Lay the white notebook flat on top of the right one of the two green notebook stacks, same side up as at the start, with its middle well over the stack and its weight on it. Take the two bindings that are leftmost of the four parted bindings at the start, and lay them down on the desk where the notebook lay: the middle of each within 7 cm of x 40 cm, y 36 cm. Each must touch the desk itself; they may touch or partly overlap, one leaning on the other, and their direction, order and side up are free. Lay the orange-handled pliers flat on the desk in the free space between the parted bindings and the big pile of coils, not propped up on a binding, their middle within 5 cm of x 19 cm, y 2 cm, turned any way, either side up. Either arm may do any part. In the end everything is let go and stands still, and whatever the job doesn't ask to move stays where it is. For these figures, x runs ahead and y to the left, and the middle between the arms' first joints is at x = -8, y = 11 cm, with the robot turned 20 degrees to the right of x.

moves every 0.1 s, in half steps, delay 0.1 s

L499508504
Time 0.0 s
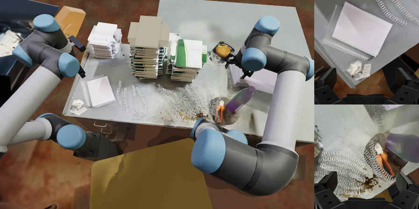C566 R598683369502600501574499432085 L398686370499600497573499432085

L500528514500504500500
L498560525501510498500
L494592534501516498500
L487620537501520498500
L480638534499522497500
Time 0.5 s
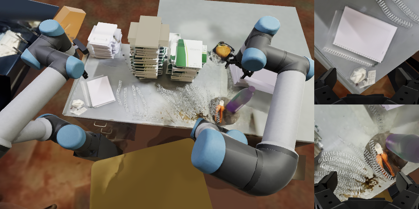C566 R598683369502600501574499432085 L397697375500600498568499427085

L469652525499524497500
L461656512501526498500
L457656496501526498500
L454646482501526498500
L453632469501524498500
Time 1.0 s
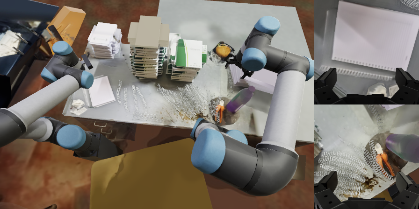C566 R598683369502600501574499432085 L390730380502600500552499415085

L456612461501522498500
L461592457500518500500
L469568463500514500500
L480542472500508500500
L491520484
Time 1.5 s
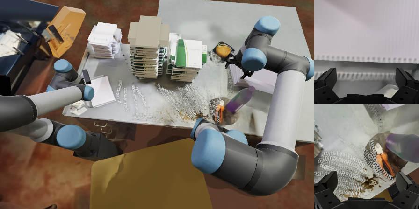C566 R598683369502600501574499432085 L382750374503600502539501408085

L497508491
L497506493
L497506493
L497506493
L499502494
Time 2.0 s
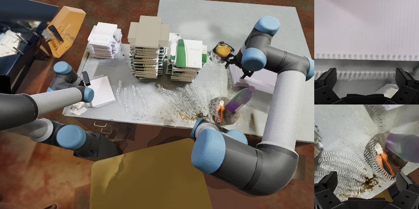C566 R598683369502600501574499432085 L381752372503600502538501408085

hold
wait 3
R496502502
R486506510499500497500
R470512521497498493500
R451518530498498489500
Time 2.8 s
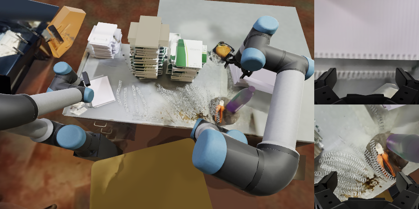C566 R598684369502600501574499432085 L381753372503600501538500408085

R431522538498496484500
R412526542502496482500
R389532544503496481500
R371536539506496480500
R352540534512494479500
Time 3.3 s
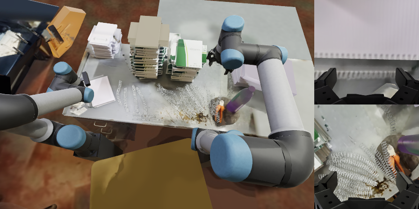C566 R578690379515599501575489435085 L381753372503600501538500408085

R337542521516494479500
R324544508521494483500
R319544490523494484500
R320544474525492488500
R327542460526492491500
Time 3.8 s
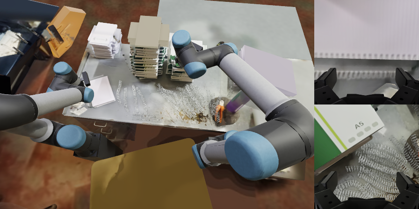C566 R540700381529594516576488437085 L381753372503600501538500408085

R341538450524492497500
R361534446523494498500
R387528446519496501500
R415522455516496501500
R448514470509498501500
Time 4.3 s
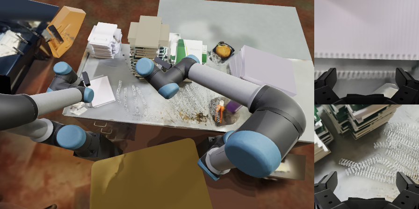C566 R507708370530589534579497439085 L381753372503600501538500408085

R477506487
R495502497
hold
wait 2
R480506508502502504500
R431522531508508517500
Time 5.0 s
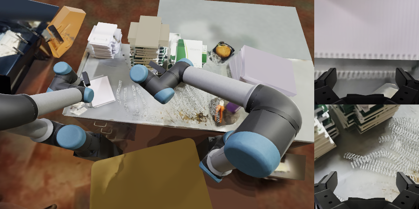C566 R502709367529588537579499439085 L381753372503600501538500408085

R363546558512518537500
R299572578513526552500
R260596583511532563500
R246616576511534567500
R257626559506532567500
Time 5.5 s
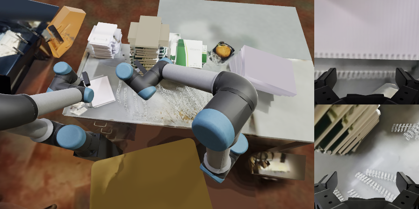C566 R464723382505591542563530428085 L381753372503600501538500408085

R284624539501526560500
R331606522498520549500
R395572510498512532500
R456534502500506514500
R489508498
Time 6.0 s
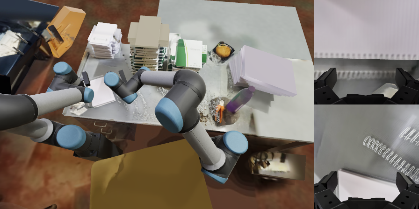C566 R426745389478587545534549420085 L381753372503600501538500408085

hold
hold
hold
R498510499500500500460 L500502500500500500460
R498516499500500500460 L499504502500500500460
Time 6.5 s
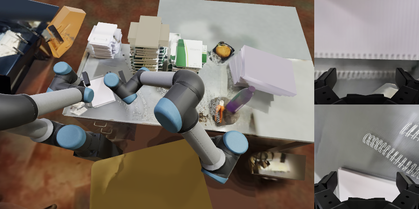C566 R425746389477586545533550420083 L381753372503600501538500408084

R498522499498500499460 L499506502500500500460
R500520500500500500460 L499506502500502500460
R500514500500500500460 L500504500500502500460
R500512500500500500460 L500504500500502500460
R501514498498500499476 L499504502500500500474
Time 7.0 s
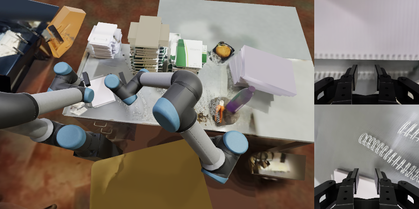C566 R424749389477586545533550420016 L381753372503600502538500407018

R501516498500500500491 L499504502500500500490
R500514500 L499504502
R500514500 L499504502
R501514498 L499504502
R501512498 L499504502
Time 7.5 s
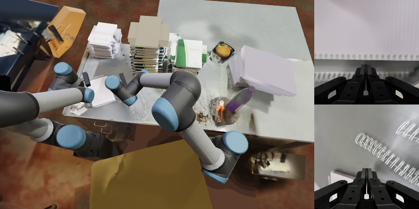C566 R424752389477586545532550420001 L381754372503600502538500407001

R501512498
R500512500
R501512498 L500504500
R501510498 L500504500
R501510498
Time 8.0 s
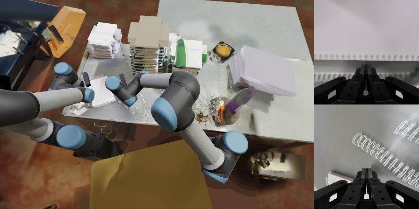C566 R424753389477586545533550420001 L381755372503600502538500407001

R500510500 L500502500
R500508500
R500506500 L500504500
R498506499 L502504501
R498508499 L502506501
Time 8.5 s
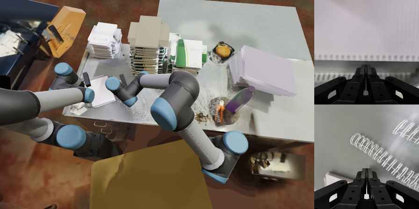C566 R424755389477586545533550420001 L381755372503600502538500407001

R498506499 L502504501
R498504499 L502504501
R498504499 L502504501
R499506502 L502506501
R499504502 L503504499
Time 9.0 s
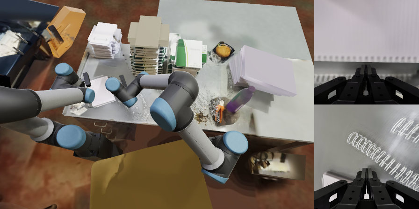C566 R424756389477587545533550420001 L381756372503600502538500407001

hold
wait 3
R497500501 L503500502
R496500499 L505500503
R494500498 L507500504
R495500497 L507500504
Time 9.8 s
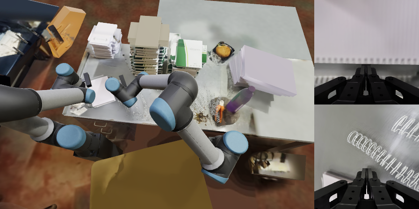C566 R423756389477586545532550420001 L382756372503600501538500407001

R494500494 L507498504
R493500493 L506496506
R494500491 L506496506
R493498493 L506494509
R492494490 L508490510
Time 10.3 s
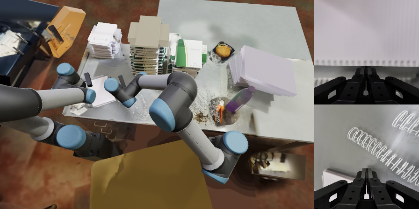C566 R422756388477586545532550420001 L383757372503600501538500407001

R491490489 L508486510
R492480487 L508476510
R491468489 L508466510
R491450492 L507452512
R489440491 L507442512
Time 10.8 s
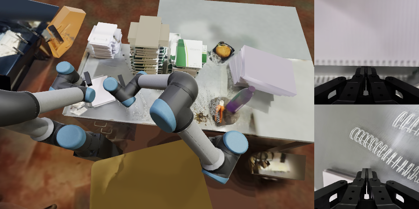C566 R422753388478587545532550420001 L383753372502600500538499407001

R489452491 L507456512
R489472491 L507476512
R489488491 L507492512
R489488491 L508492510
R489488491 L508492510
R489488491 L508492510
R489488491 L506492509
R489488491 L506492509
R502480482 L521484504
R515470477 L534474499501502498499
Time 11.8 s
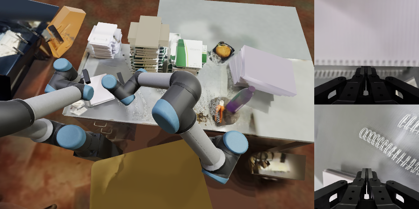C566 R422748388479587545532550420001 L383748372502600500538499407001

R535454468499500502499 L554460490501504498499
R546446463 L565450485504504498499
R562438457498502503499 L582440482504504498499
R570434453 L589434478504504498499
R575432452499502504499 L595432477502506497499
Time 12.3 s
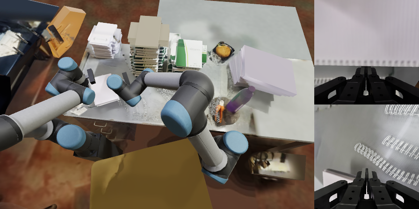C566 R433741383480587545532549419001 L393741368501600500536500407001

R576430454 L596430475503504495499
R576432457 L596430478503504495499
R576430457501500503499 L596430478503504495499
R578432458 L596430478502504497499
R578432458501502503499 L598428479
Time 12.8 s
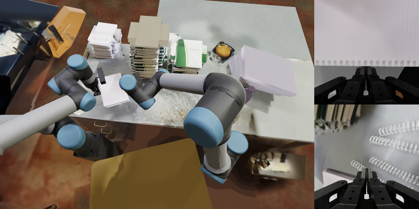C566 R454726374481587546529550418001 L414726360501600500533499406001

R580434462 L600428480502504497499
R580436462498502503499 L599430482503504495499
R581436465 L600428483503504495499
R581436465 L600428483503502495499
R581436468501500503499 L602428484503504495499
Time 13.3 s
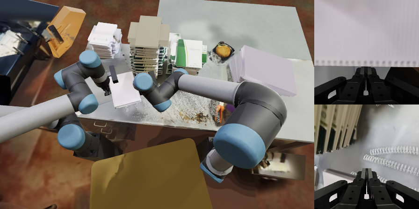C566 R474712368482587546527549417001 L434713355501600500531500405001

R583436469 L601430485503504495499
R584438472 L601430488
R583438473498500503499 L603430489
R583440476 L604430492501502496499
R584440479 L605430493
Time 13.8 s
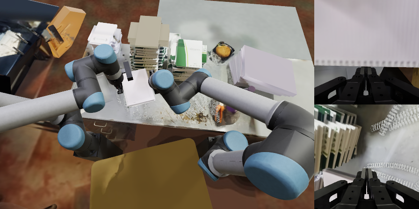C566 R495698363483587547525550417001 L454699351501600500529500404001

R584440482 L606430496501504496499
R583440483498500503499 L605430498
R583442488 L604430502
R582444492 L604432507502502497499
R570452496 L593440509
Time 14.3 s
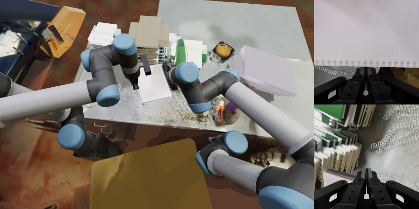C566 R516685362484587547524549416001 L475686350501600500528500404001

R560458497 L581446508
R538470497501498503499 L561458509
R527476499 L549468509
R509486497 L532480507
R511496498 L532488507
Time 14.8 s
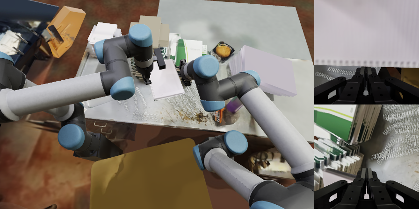C566 R529677363484587547523550416001 L488678351501600500527500404001

R513502499 L535494509
R521506502 L543498512501502496499
R523508501 L544498510
R522510500 L544498510
R522510500 L543496512
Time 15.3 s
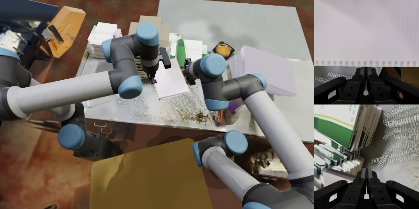C566 R534678364484587547523550417001 L493679353501600500527500404001

R521510502 L542498513
R521510504 L542498516
R520510506 L541498518
R520510506 L541498518
R520512506 L541498518
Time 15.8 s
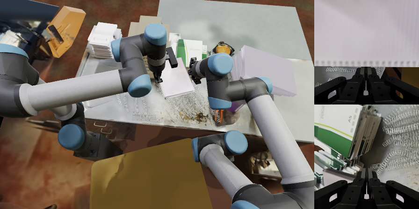C566 R542679367484587547523550417001 L500681355501600500526500404001

R520512506 L540498519
R520512506498500503499 L540498519
R514510504 L535496516
R513510506 L534496518
R512510511 L533496522
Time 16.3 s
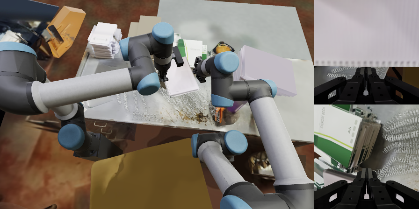C566 R547681369484587547522550416001 L506682358501600500526500404001

R516512513 L537498524503502495499
R516512513 L538498525
R516512513 L537498524
R516512516 L538498525
R516512516 L537498524
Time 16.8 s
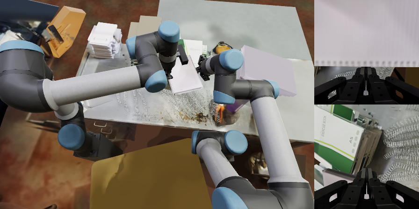C566 R553683373484587547522550416001 L512684362501600501526500403001

R511510512 L533496522
R508510513 L529496524
R506512516 L528498526
R508512520 L531500530
R508512520 L531498530
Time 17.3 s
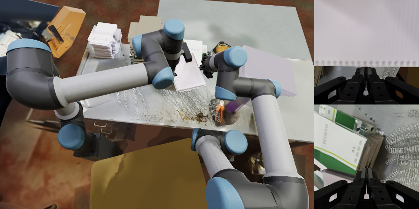C566 R558684378484587547522550416001 L517685367501600501526500403001

R510510521 L532498531
R509510523 L532498531
R509508523 L532500531
R505506518 L528496526
R502506518 L526496527
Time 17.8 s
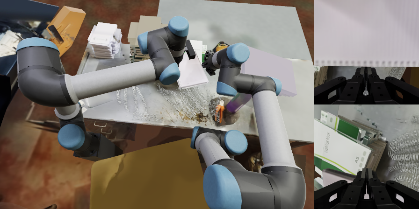C566 R562687384484587547522549416001 L521687373501600501526500403001

R501506520 L524496528
R502508526 L526500534
R502506526 L526498534
R501508527 L526498534
R502506526 L526498534
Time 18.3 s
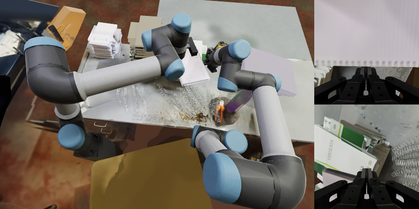C566 R565688389484587547522549416001 L524689378501600501526500403001

R502508526 L526500534
R498504521 L522498529
R496506521 L520498528
R494504523 L521498530
R496506528 L520500535
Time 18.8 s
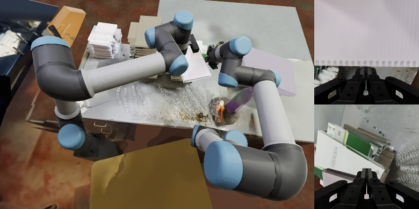C566 R568690395484587547522549416001 L527690384501600501526500403001

R496506528 L520498535
R494508527 L520498535
R496508528 L520498535
R496508528 L520500535
R493506522 L519498529
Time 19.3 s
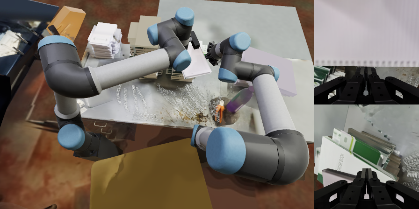C566 R570691402484587547522549416001 L528692391501600501526500403001

R491506521 L516498530
R490506522 L515498532
R489506527 L516500534
R488506528 L516500534
R488506528 L514500536
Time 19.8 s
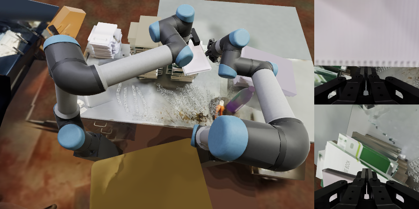C566 R571693408484587547522549416001 L530693397501600501526500403001

R488508528 L514500536
R488508528 L514500536
R488506521 L514498529
R486506522 L514498529
R486506522 L512500529
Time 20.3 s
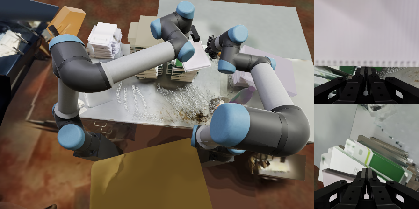C566 R572695416484587547522549416001 L530695405501600501526500403001

R484508528 L513500535
R484508528 L513500535
R484508528 L512500537
R484508528 L510500535
R482508527 L511500534
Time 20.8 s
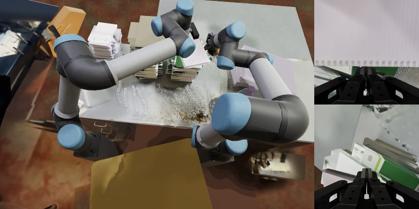C566 R572696423484587547522549416001 L530697412501600501526500403001

R483506522 L513498528
R484510509 L511502517
R486512500 L509506508
R486514496 L509508504
R488514497 L508508503
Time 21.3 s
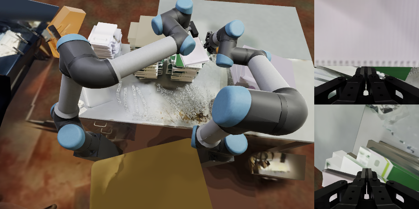C566 R572698427484587547522550416001 L530699416501600501526500403001

R491512496 L505508503
R493512496 L502508504
R498508496 L499502504
R501506498 L496500502
R504502501 L492496502
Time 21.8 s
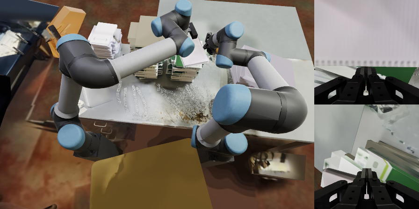C566 R572700427483587547522550416001 L530701416502600501526500403001

R507500500 L488494499
R509468497498498499499 L488462492500504500499
R507438493 L490432486500508500499
R507426490498496499499 L491420460501522498514
R507436490498494499499 L492430437501534498500
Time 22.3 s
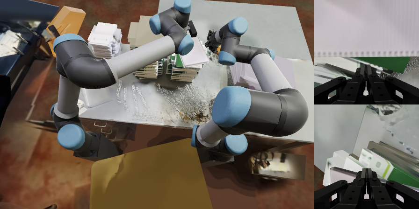C566 R573694427483587546524549416001 L528695414502600501522500402001

R510444485496492495514 L492438418501542498508
R513444480494490494500 L492440418500542500495
R515444474493488493507 L489442418500540500500
R518444473491486492494 L489442418500542500500
R517444471491486492500 L489442418500542500508
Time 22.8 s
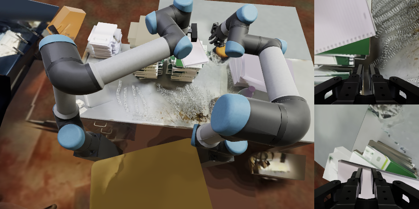C566 R576683424483589541530545416014 L527683398502600500494500400010

R520444470491486492500 L490442417503542499508
R518444469491486492507 L489442418503540499511
R519444472491484492507 L489444416502542501500
R517444471491486492510 L488444417500542500508
R519444472493486493500 L488444417500542500500
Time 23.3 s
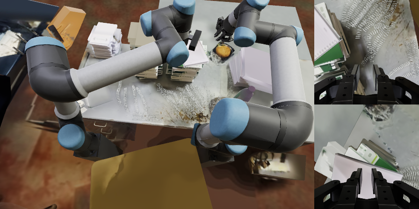C566 R580670417485594532544535417016 L524670378502600500459501409022

R516444472493488493506 L489444418500542500508
R517444475493488493500 L489444418502542501500
R514448476493488493505 L491448427500538500507
R515454477494488494500 L491450434501534498500
R510474485498492496500 L495468461500520500500
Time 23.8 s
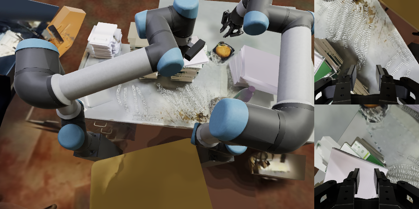C566 R583658412487596524554527420024 L522659360501600500433500426032

R504488493 L498482482501508498500
R499498497 L498494499
R499498497 L499496502
R499498497 L499496502
R499498497 L499496502
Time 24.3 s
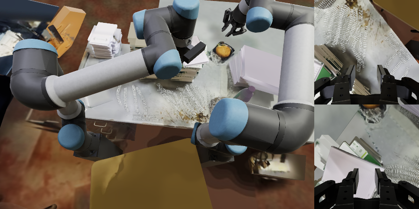C566 R584656411488596524556526422025 L522656356501600500428501430033

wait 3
L498504503500502500500
L491520513500506500500
L480546527500512500500
L466574540502516501500
L452600550502522501500
L436620556502526501500
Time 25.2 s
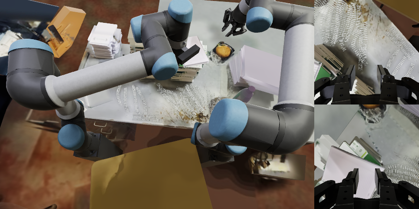C566 R584656410488596524556526422025 L518665361501600500423501436033

L420636559500530500500
L400648556500532500500
L383654550500534500500
L368660540501536503500
L357656527501536503500
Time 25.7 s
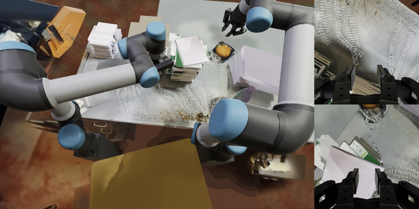C566 R584656410488596524556526422025 L497697374501600500410501457033

L349652515501536503500
L345642502500534500500
L348630490500532500500
L357614480500528500500
L373596474499526502500
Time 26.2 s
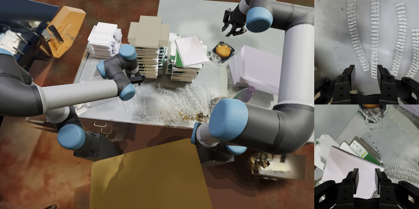C566 R584656410488596524556526422025 L466727376501600501402501481033

L393576472499520502500
L419556477500516500500
L449534483500510500500
L477516492
L492506497
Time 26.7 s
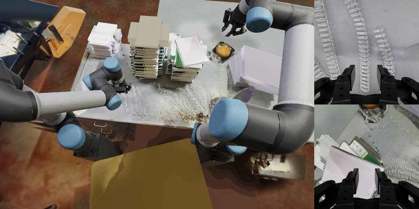C566 R584656410488596524556526422025 L444743371500600500400500497033

L496502499
L496502499
L497502498
L498504499
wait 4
L501510506
L504520512
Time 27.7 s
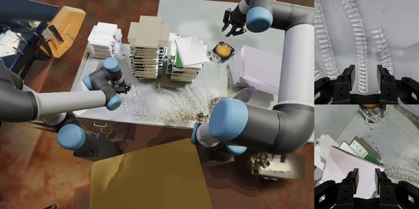C566 R584656410488596524556526422025 L443744371500600500400500497033

L505528518
L506522516
L506524513
L507526512
L507530512
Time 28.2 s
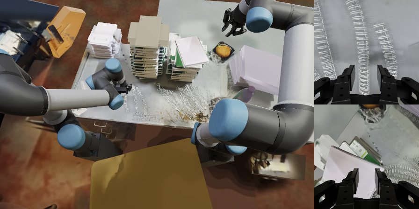C566 R584656410488596524556526422025 L444749373500600500400500497033

L505526511
L501524506
L501522503
L500520500
L500518500
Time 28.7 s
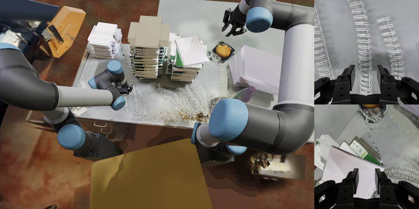C566 R584656410488596524556526422025 L445755375500600500400500497033

L500512500500500500467
L500506500500500500467
L500502500500500500469
L498500499500500500485
L498500499500500500486
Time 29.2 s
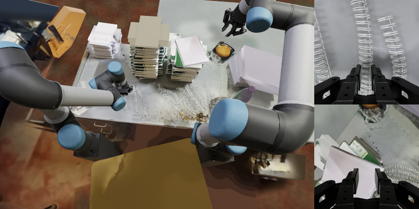C566 R584656410488596524556526422025 L445757375500600500400500497014

L500500500500500500486
L500500500500500500487
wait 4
L500482500
L500462500
L477440506
L455432513
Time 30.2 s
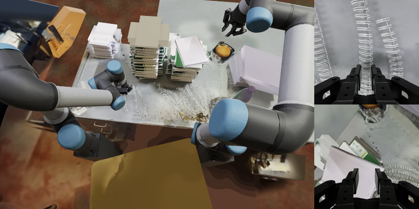C566 R584656410488596524556526422025 L445754375500600500400500497014

L432434522
L428438525
L438450521
L451458516
L476476511
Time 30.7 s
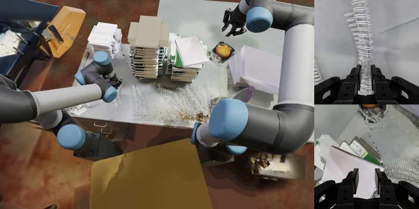C566 R584656410488596524556526422025 L430741378500600500400500497014

L491486506
L504494505
L505494503
L503496502
L503496502
L503498502
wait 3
L484504509
L442520529
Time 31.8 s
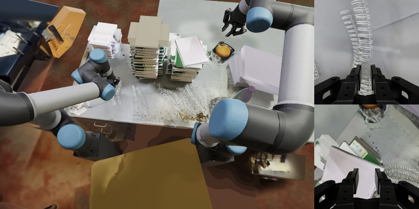C566 R584656410488596524556526422025 L427739379500600500400500497014

L384540548
L338556553
L318560542
L333556524
L382540508
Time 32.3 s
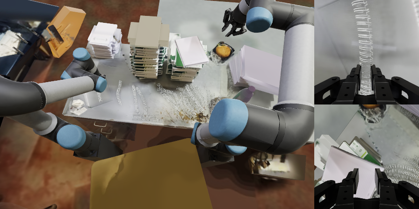C566 R584656410488596524556526422025 L398748389501600501400501497014

L442522497
L483508493
L497504493
L498504496
L498504496
L498504496
hold
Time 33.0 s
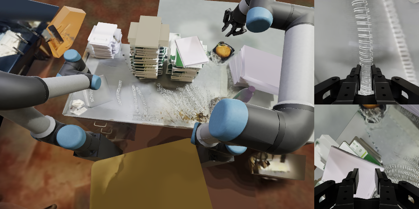C566 R584656410488596524556526422025 L388751390500600500400500497014

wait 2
L498512499
L498524499
L500526500
L500520500
L501516498
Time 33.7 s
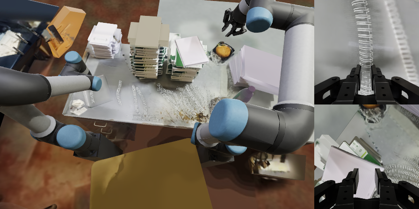C566 R584656410488596524556526422025 L387754390500600500400500497014

L499512497500500500523
L499506497500500500523
L500502500500500500523
L500500500499500502512
hold
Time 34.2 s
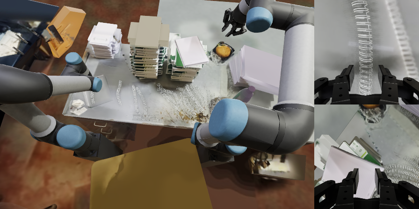C566 R584656410488596524556526422025 L387757389500600500400500497036

hold
hold
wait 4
L502480501
L502462501
L522442496501500498509
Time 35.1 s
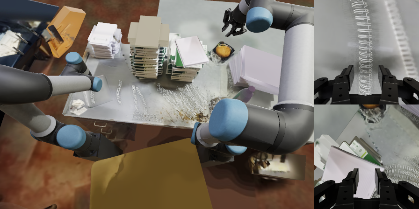C566 R584656410488596524556526422025 L387755389500600500400500497036

L540436491501500498509
L548444489500500500515
L543456490500500500507
L525478495500500500506
L511490498
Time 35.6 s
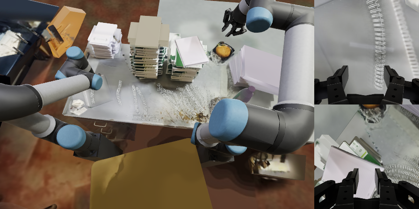C566 R584656410488596524556526422025 L395743387500600500400500497052

hold
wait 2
L523502498
L578506492
L645514476
L683518456
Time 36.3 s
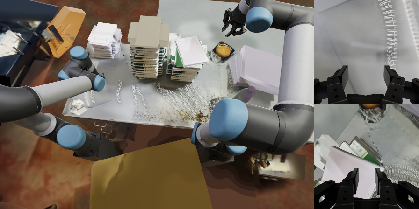C566 R584656410488596524556526422025 L404743387500600500400500497052

L673520442
L620514450
L555510472
L511506491
L495506497
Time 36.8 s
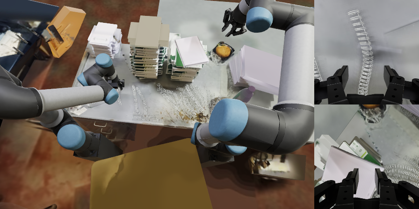C566 R584656410488596524556526422025 L433745378501600501400501497052

L495506497
L497502498
hold
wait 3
L498512499
L498524496
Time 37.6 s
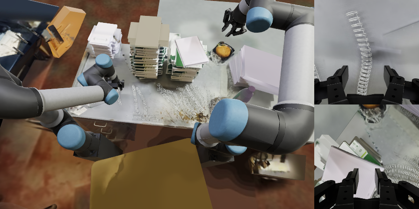C566 R584656410488596524556526422025 L432746378500600500400500497052

L499532494
L499532494
L499534497
L499528497
L501522498
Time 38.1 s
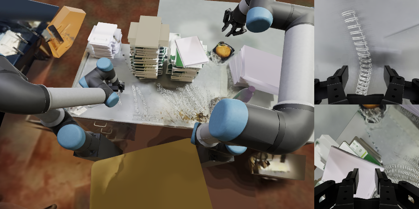C566 R584656410488596524556526422025 L432753377500600500400500497052

L501516498
L502516501
L500516500
L501512498500502500460
L501506498500500500460
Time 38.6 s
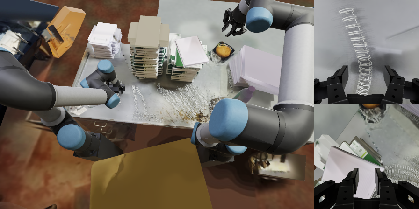C566 R584656410488596524556526422025 L432756377500600500400500497051

L502500501500500500460
L500500500500500500466
L502500501500502500482
L502500501500500500485
L502500501500500500485
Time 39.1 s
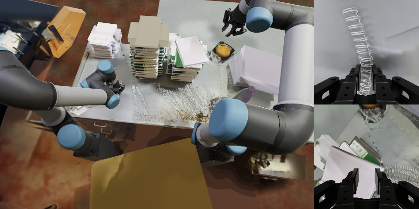C566 R584656410488596524556526422025 L432757377500600500400500498015

L500500500500500500485
hold
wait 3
L500480500
L500462500
L481442504
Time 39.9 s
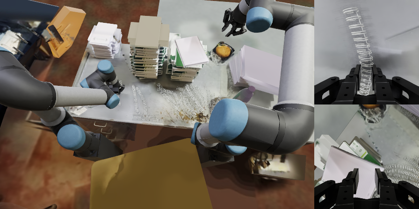C566 R584656410488596524556526422025 L432755377500600500400500498015

L458438508
L447444511
L455458511
L476476508
L491488506
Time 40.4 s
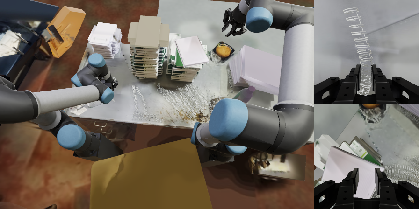C566 R584656410488596524556526422025 L423745378500600500400500498015

L502494504
L502496504
L502496504
L502496504
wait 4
L474508507
L411532518
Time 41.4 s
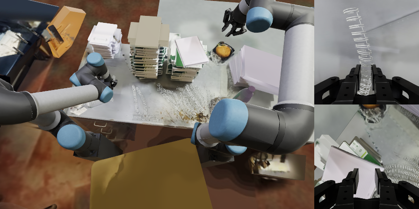C566 R584656410488596524556526422025 L422744378500600500400500498015

L356552522
L362550512
L425528501
L479512496
L499506494
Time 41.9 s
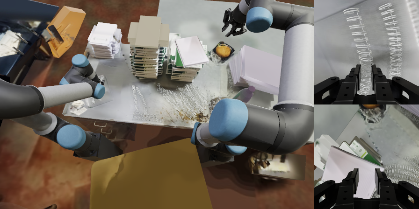C566 R584656410488596524556526422025 L400751382501600501400501498015

L499506494
L499504494
L499504494
L498504496
hold
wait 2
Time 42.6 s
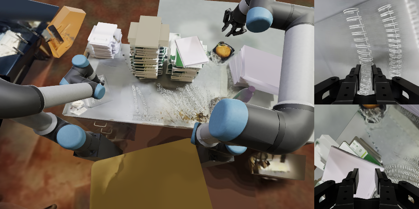C566 R584656410488596524556526422025 L400752381500600500400500498015

L500512500
L500524500
L500524500
L500520500
L500516500
L500512500500500500521
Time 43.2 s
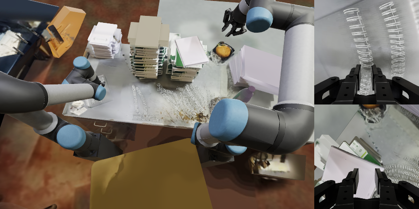C566 R584656410488596524556526422025 L400755381500600500400500498015

L500504500500500500521
L500500500500500500521
L500500500500500500511
hold
hold
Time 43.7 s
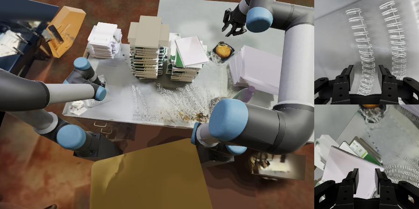C566 R584656410488596524556526422025 L400757381500600500400500498036

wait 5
L500476500
L500450500
L501412513
L501394527
L500382543
L500384548
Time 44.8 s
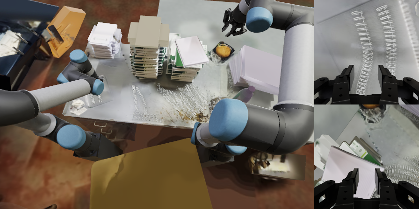C566 R584656410488596524556526422025 L400741384500600500400500498036

L500404543
L500422536
L498458521
L498478511
L499494502
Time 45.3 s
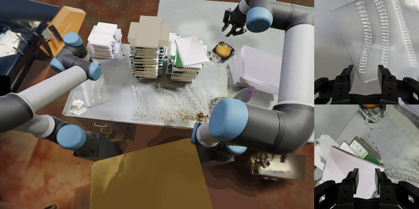C566 R584656410488596524556526422025 L400725391500600500400500498036

L499496502
L499496502
L499496502
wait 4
R502508494498500499500
R509530482496494495500
R519564464492488490500
R528600444489480483500
R532628423486474481500
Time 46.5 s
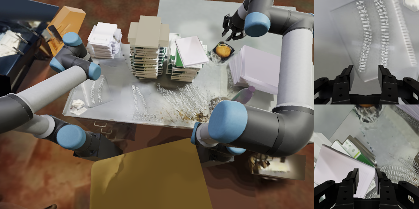C566 R586663406491598520561521424025 L400724391500600500400500498036

R535648403483468479500
R535662386480464480500
R533670371477460480500
R530674357476458482500
R523670350472458484500
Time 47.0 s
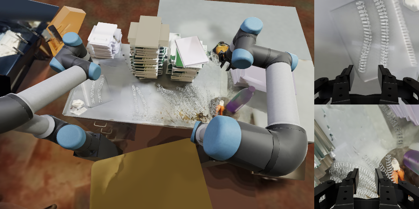C566 R594698382503600504581500442025 L400724391500600500400500498036

R517662348474460485500
R509646352474462488500
R507626363477464492500
R501602383477470494500
R500576409483478496500
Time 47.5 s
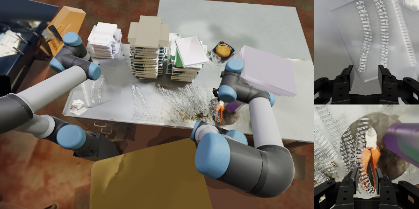C566 R597730352514598489593483468025 L400724391500600500400500498036

R497548443489486498500
R501522474496494499500
R499506494
hold
hold
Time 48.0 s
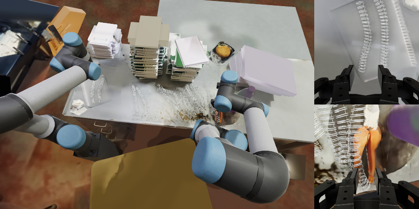C566 R597740339517597482596479480025 L400724391500600500400500498036

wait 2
R506508494
R514516493
R518522491
R520522492
R518520491
R518520491
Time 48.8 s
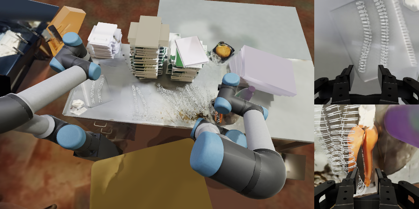C566 R600744338517597482596480480025 L400724391500600500400500498036

R518522491
R518522491
R512518493
R505514496
R498510499
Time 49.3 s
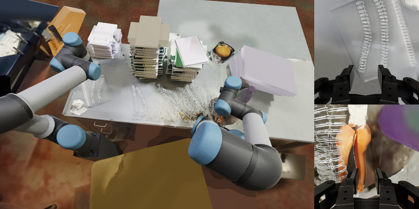C566 R604748336517597482596479480025 L400724391500600500400500498036

R494506501
R487502501
R483502503
R481500504
R482500505
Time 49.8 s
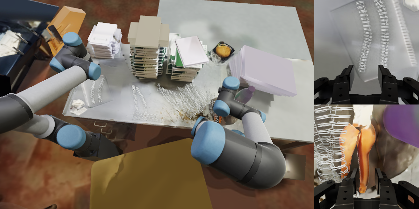C566 R602749336517597482596479480025 L400724391500600500400500498036

R483498503
R485500504
R498498503
R512500501
R518498498
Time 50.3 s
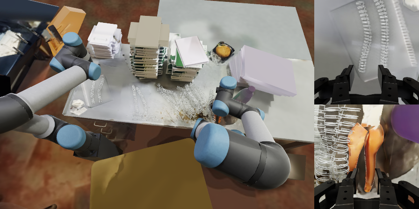C566 R599749337517597482596479480025 L400724391500600500400500498036

R517500497
R511500498
R508504498
R504508498
R501510498
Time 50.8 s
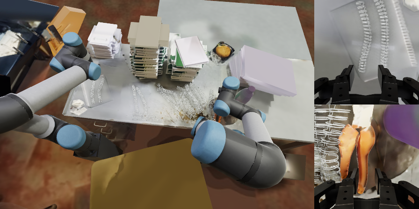C566 R602749337517597482596480480025 L400724391500600500400500498036

R501514498
R500516500
R501520498
R498518499
R499516497
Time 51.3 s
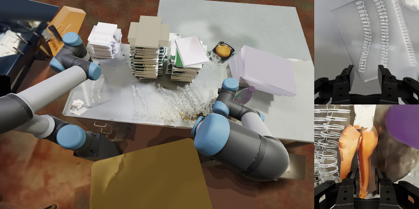C566 R602752337517597482596479480025 L400724391500600500400500498036

R498514499
R499510497
R498506499
R498500499500500500475
R500498500500500500475
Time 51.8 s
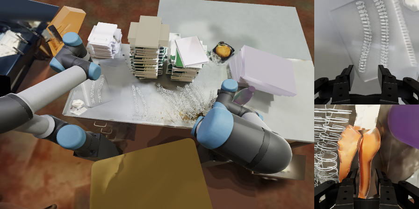C566 R602755337517597482596479480024 L400724391500600500400500498036

R500496500500500500478
R500494500500500500482
R506492499500492500482
R513492499501482498482
R517494499501476498490
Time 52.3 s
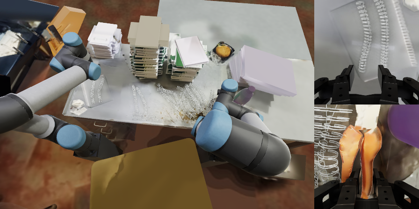C566 R603754336517597483596480482017 L400724391500600500400500498036

R516496498500476500490
R508474498500486500490
R503454499
R498434503
R495432504
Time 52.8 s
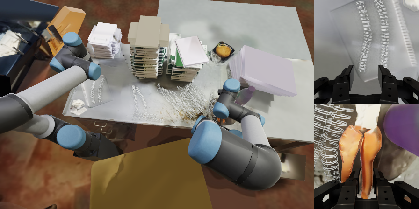C566 R605750336520597485598479494017 L400724391500600500400500498036

R471424504
R450420503501498503490
R418422503501498506490
R402426502501498506490
R388430502501498506490
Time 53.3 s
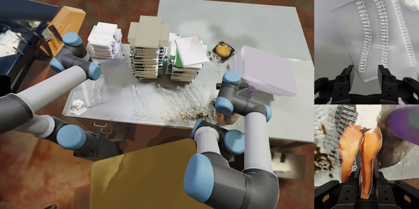C566 R594732336518597485598481495017 L400724391500600500400500498036

R388430502501496506490
R390430503500496507490
R389430501500496507490
R389430501500498507490
R389430501501498506490
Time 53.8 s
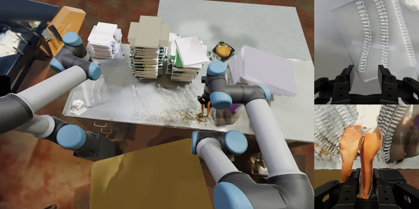C566 R569716336513598486599486498017 L400724391500600500400500498036

R391432502501498506490
R391432502500496507490
R409444500500496507490
R426454499
R462476499
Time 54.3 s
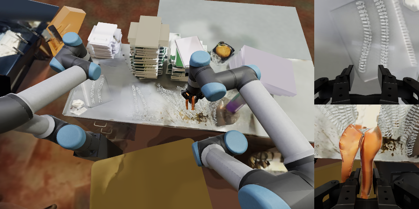C566 R546702337509599486600491500017 L400724391500600500400500498036

R483488501
hold
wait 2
R490504508499496502490
R467522528497482505490
R435552555492464509490
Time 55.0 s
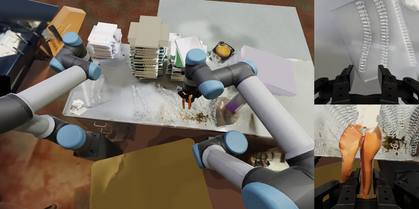C566 R541700337509599486600492502017 L400724391500600500400500498036

R405586574488448514490
R385616579484438516490
R374640570485434519490
R375654554485434519490
R389652534486440517490
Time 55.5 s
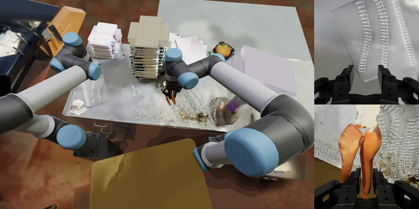C566 R521720352505598479592503539017 L400724391500600500400500498036

R413628519488452514490
R445584507493470510490
R474538502497486505490
R493510500
hold
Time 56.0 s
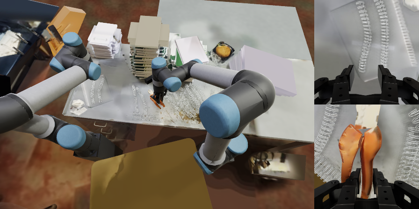C566 R504745356503596473573516566017 L400724391500600500400500498036

hold
hold
R500514500
R500526500
R500534500
R501522498
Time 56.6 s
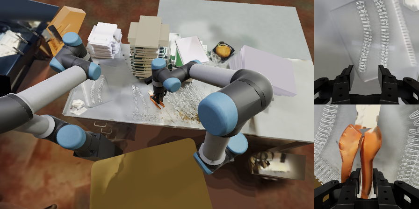C566 R504748356503596473573516566017 L400724391500600500400500498036

R501518498
R501516498
R501520498
R502516497
R502510497500500500514
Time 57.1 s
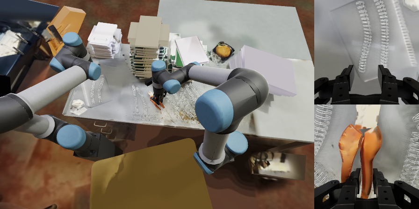C566 R504752356503596473573516566017 L400724391500600500400500498036

R501506498500500500508
R501504498500500500508
hold
hold
hold
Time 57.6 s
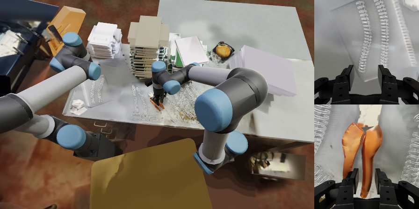C566 R504753356503596473573516566025 L400724391500600500400500498036

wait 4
R500480500
R500460500
R512430493
R525416488
R543406478
R555408472
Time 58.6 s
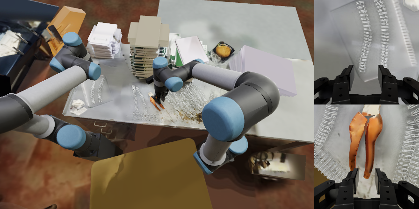C566 R507741354503596473573516566025 L400724391500600500400500498036

R560412468
R559416469
R547432476
R538446479
R521470490
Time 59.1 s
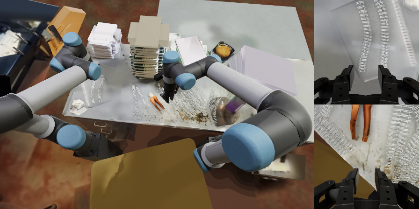C566 R518723348503596473573516566025 L400724391500600500400500498036

R511486495
hold
hold
hold
hold
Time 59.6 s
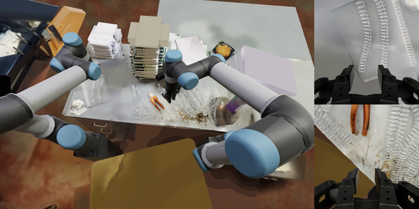C566 R520720347503596473573516566025 L400724391500600500400500498036

hold
hold
hold
hold
hold
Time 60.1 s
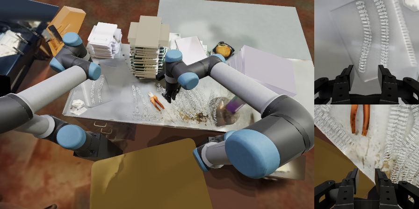C566 R520720347503596473573516566025 L400724391500600500400500498036

hold
hold
hold
hold
hold
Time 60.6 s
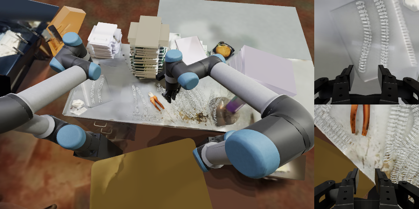C566 R520720347503596473573516566025 L400724391500600500400500498036

done
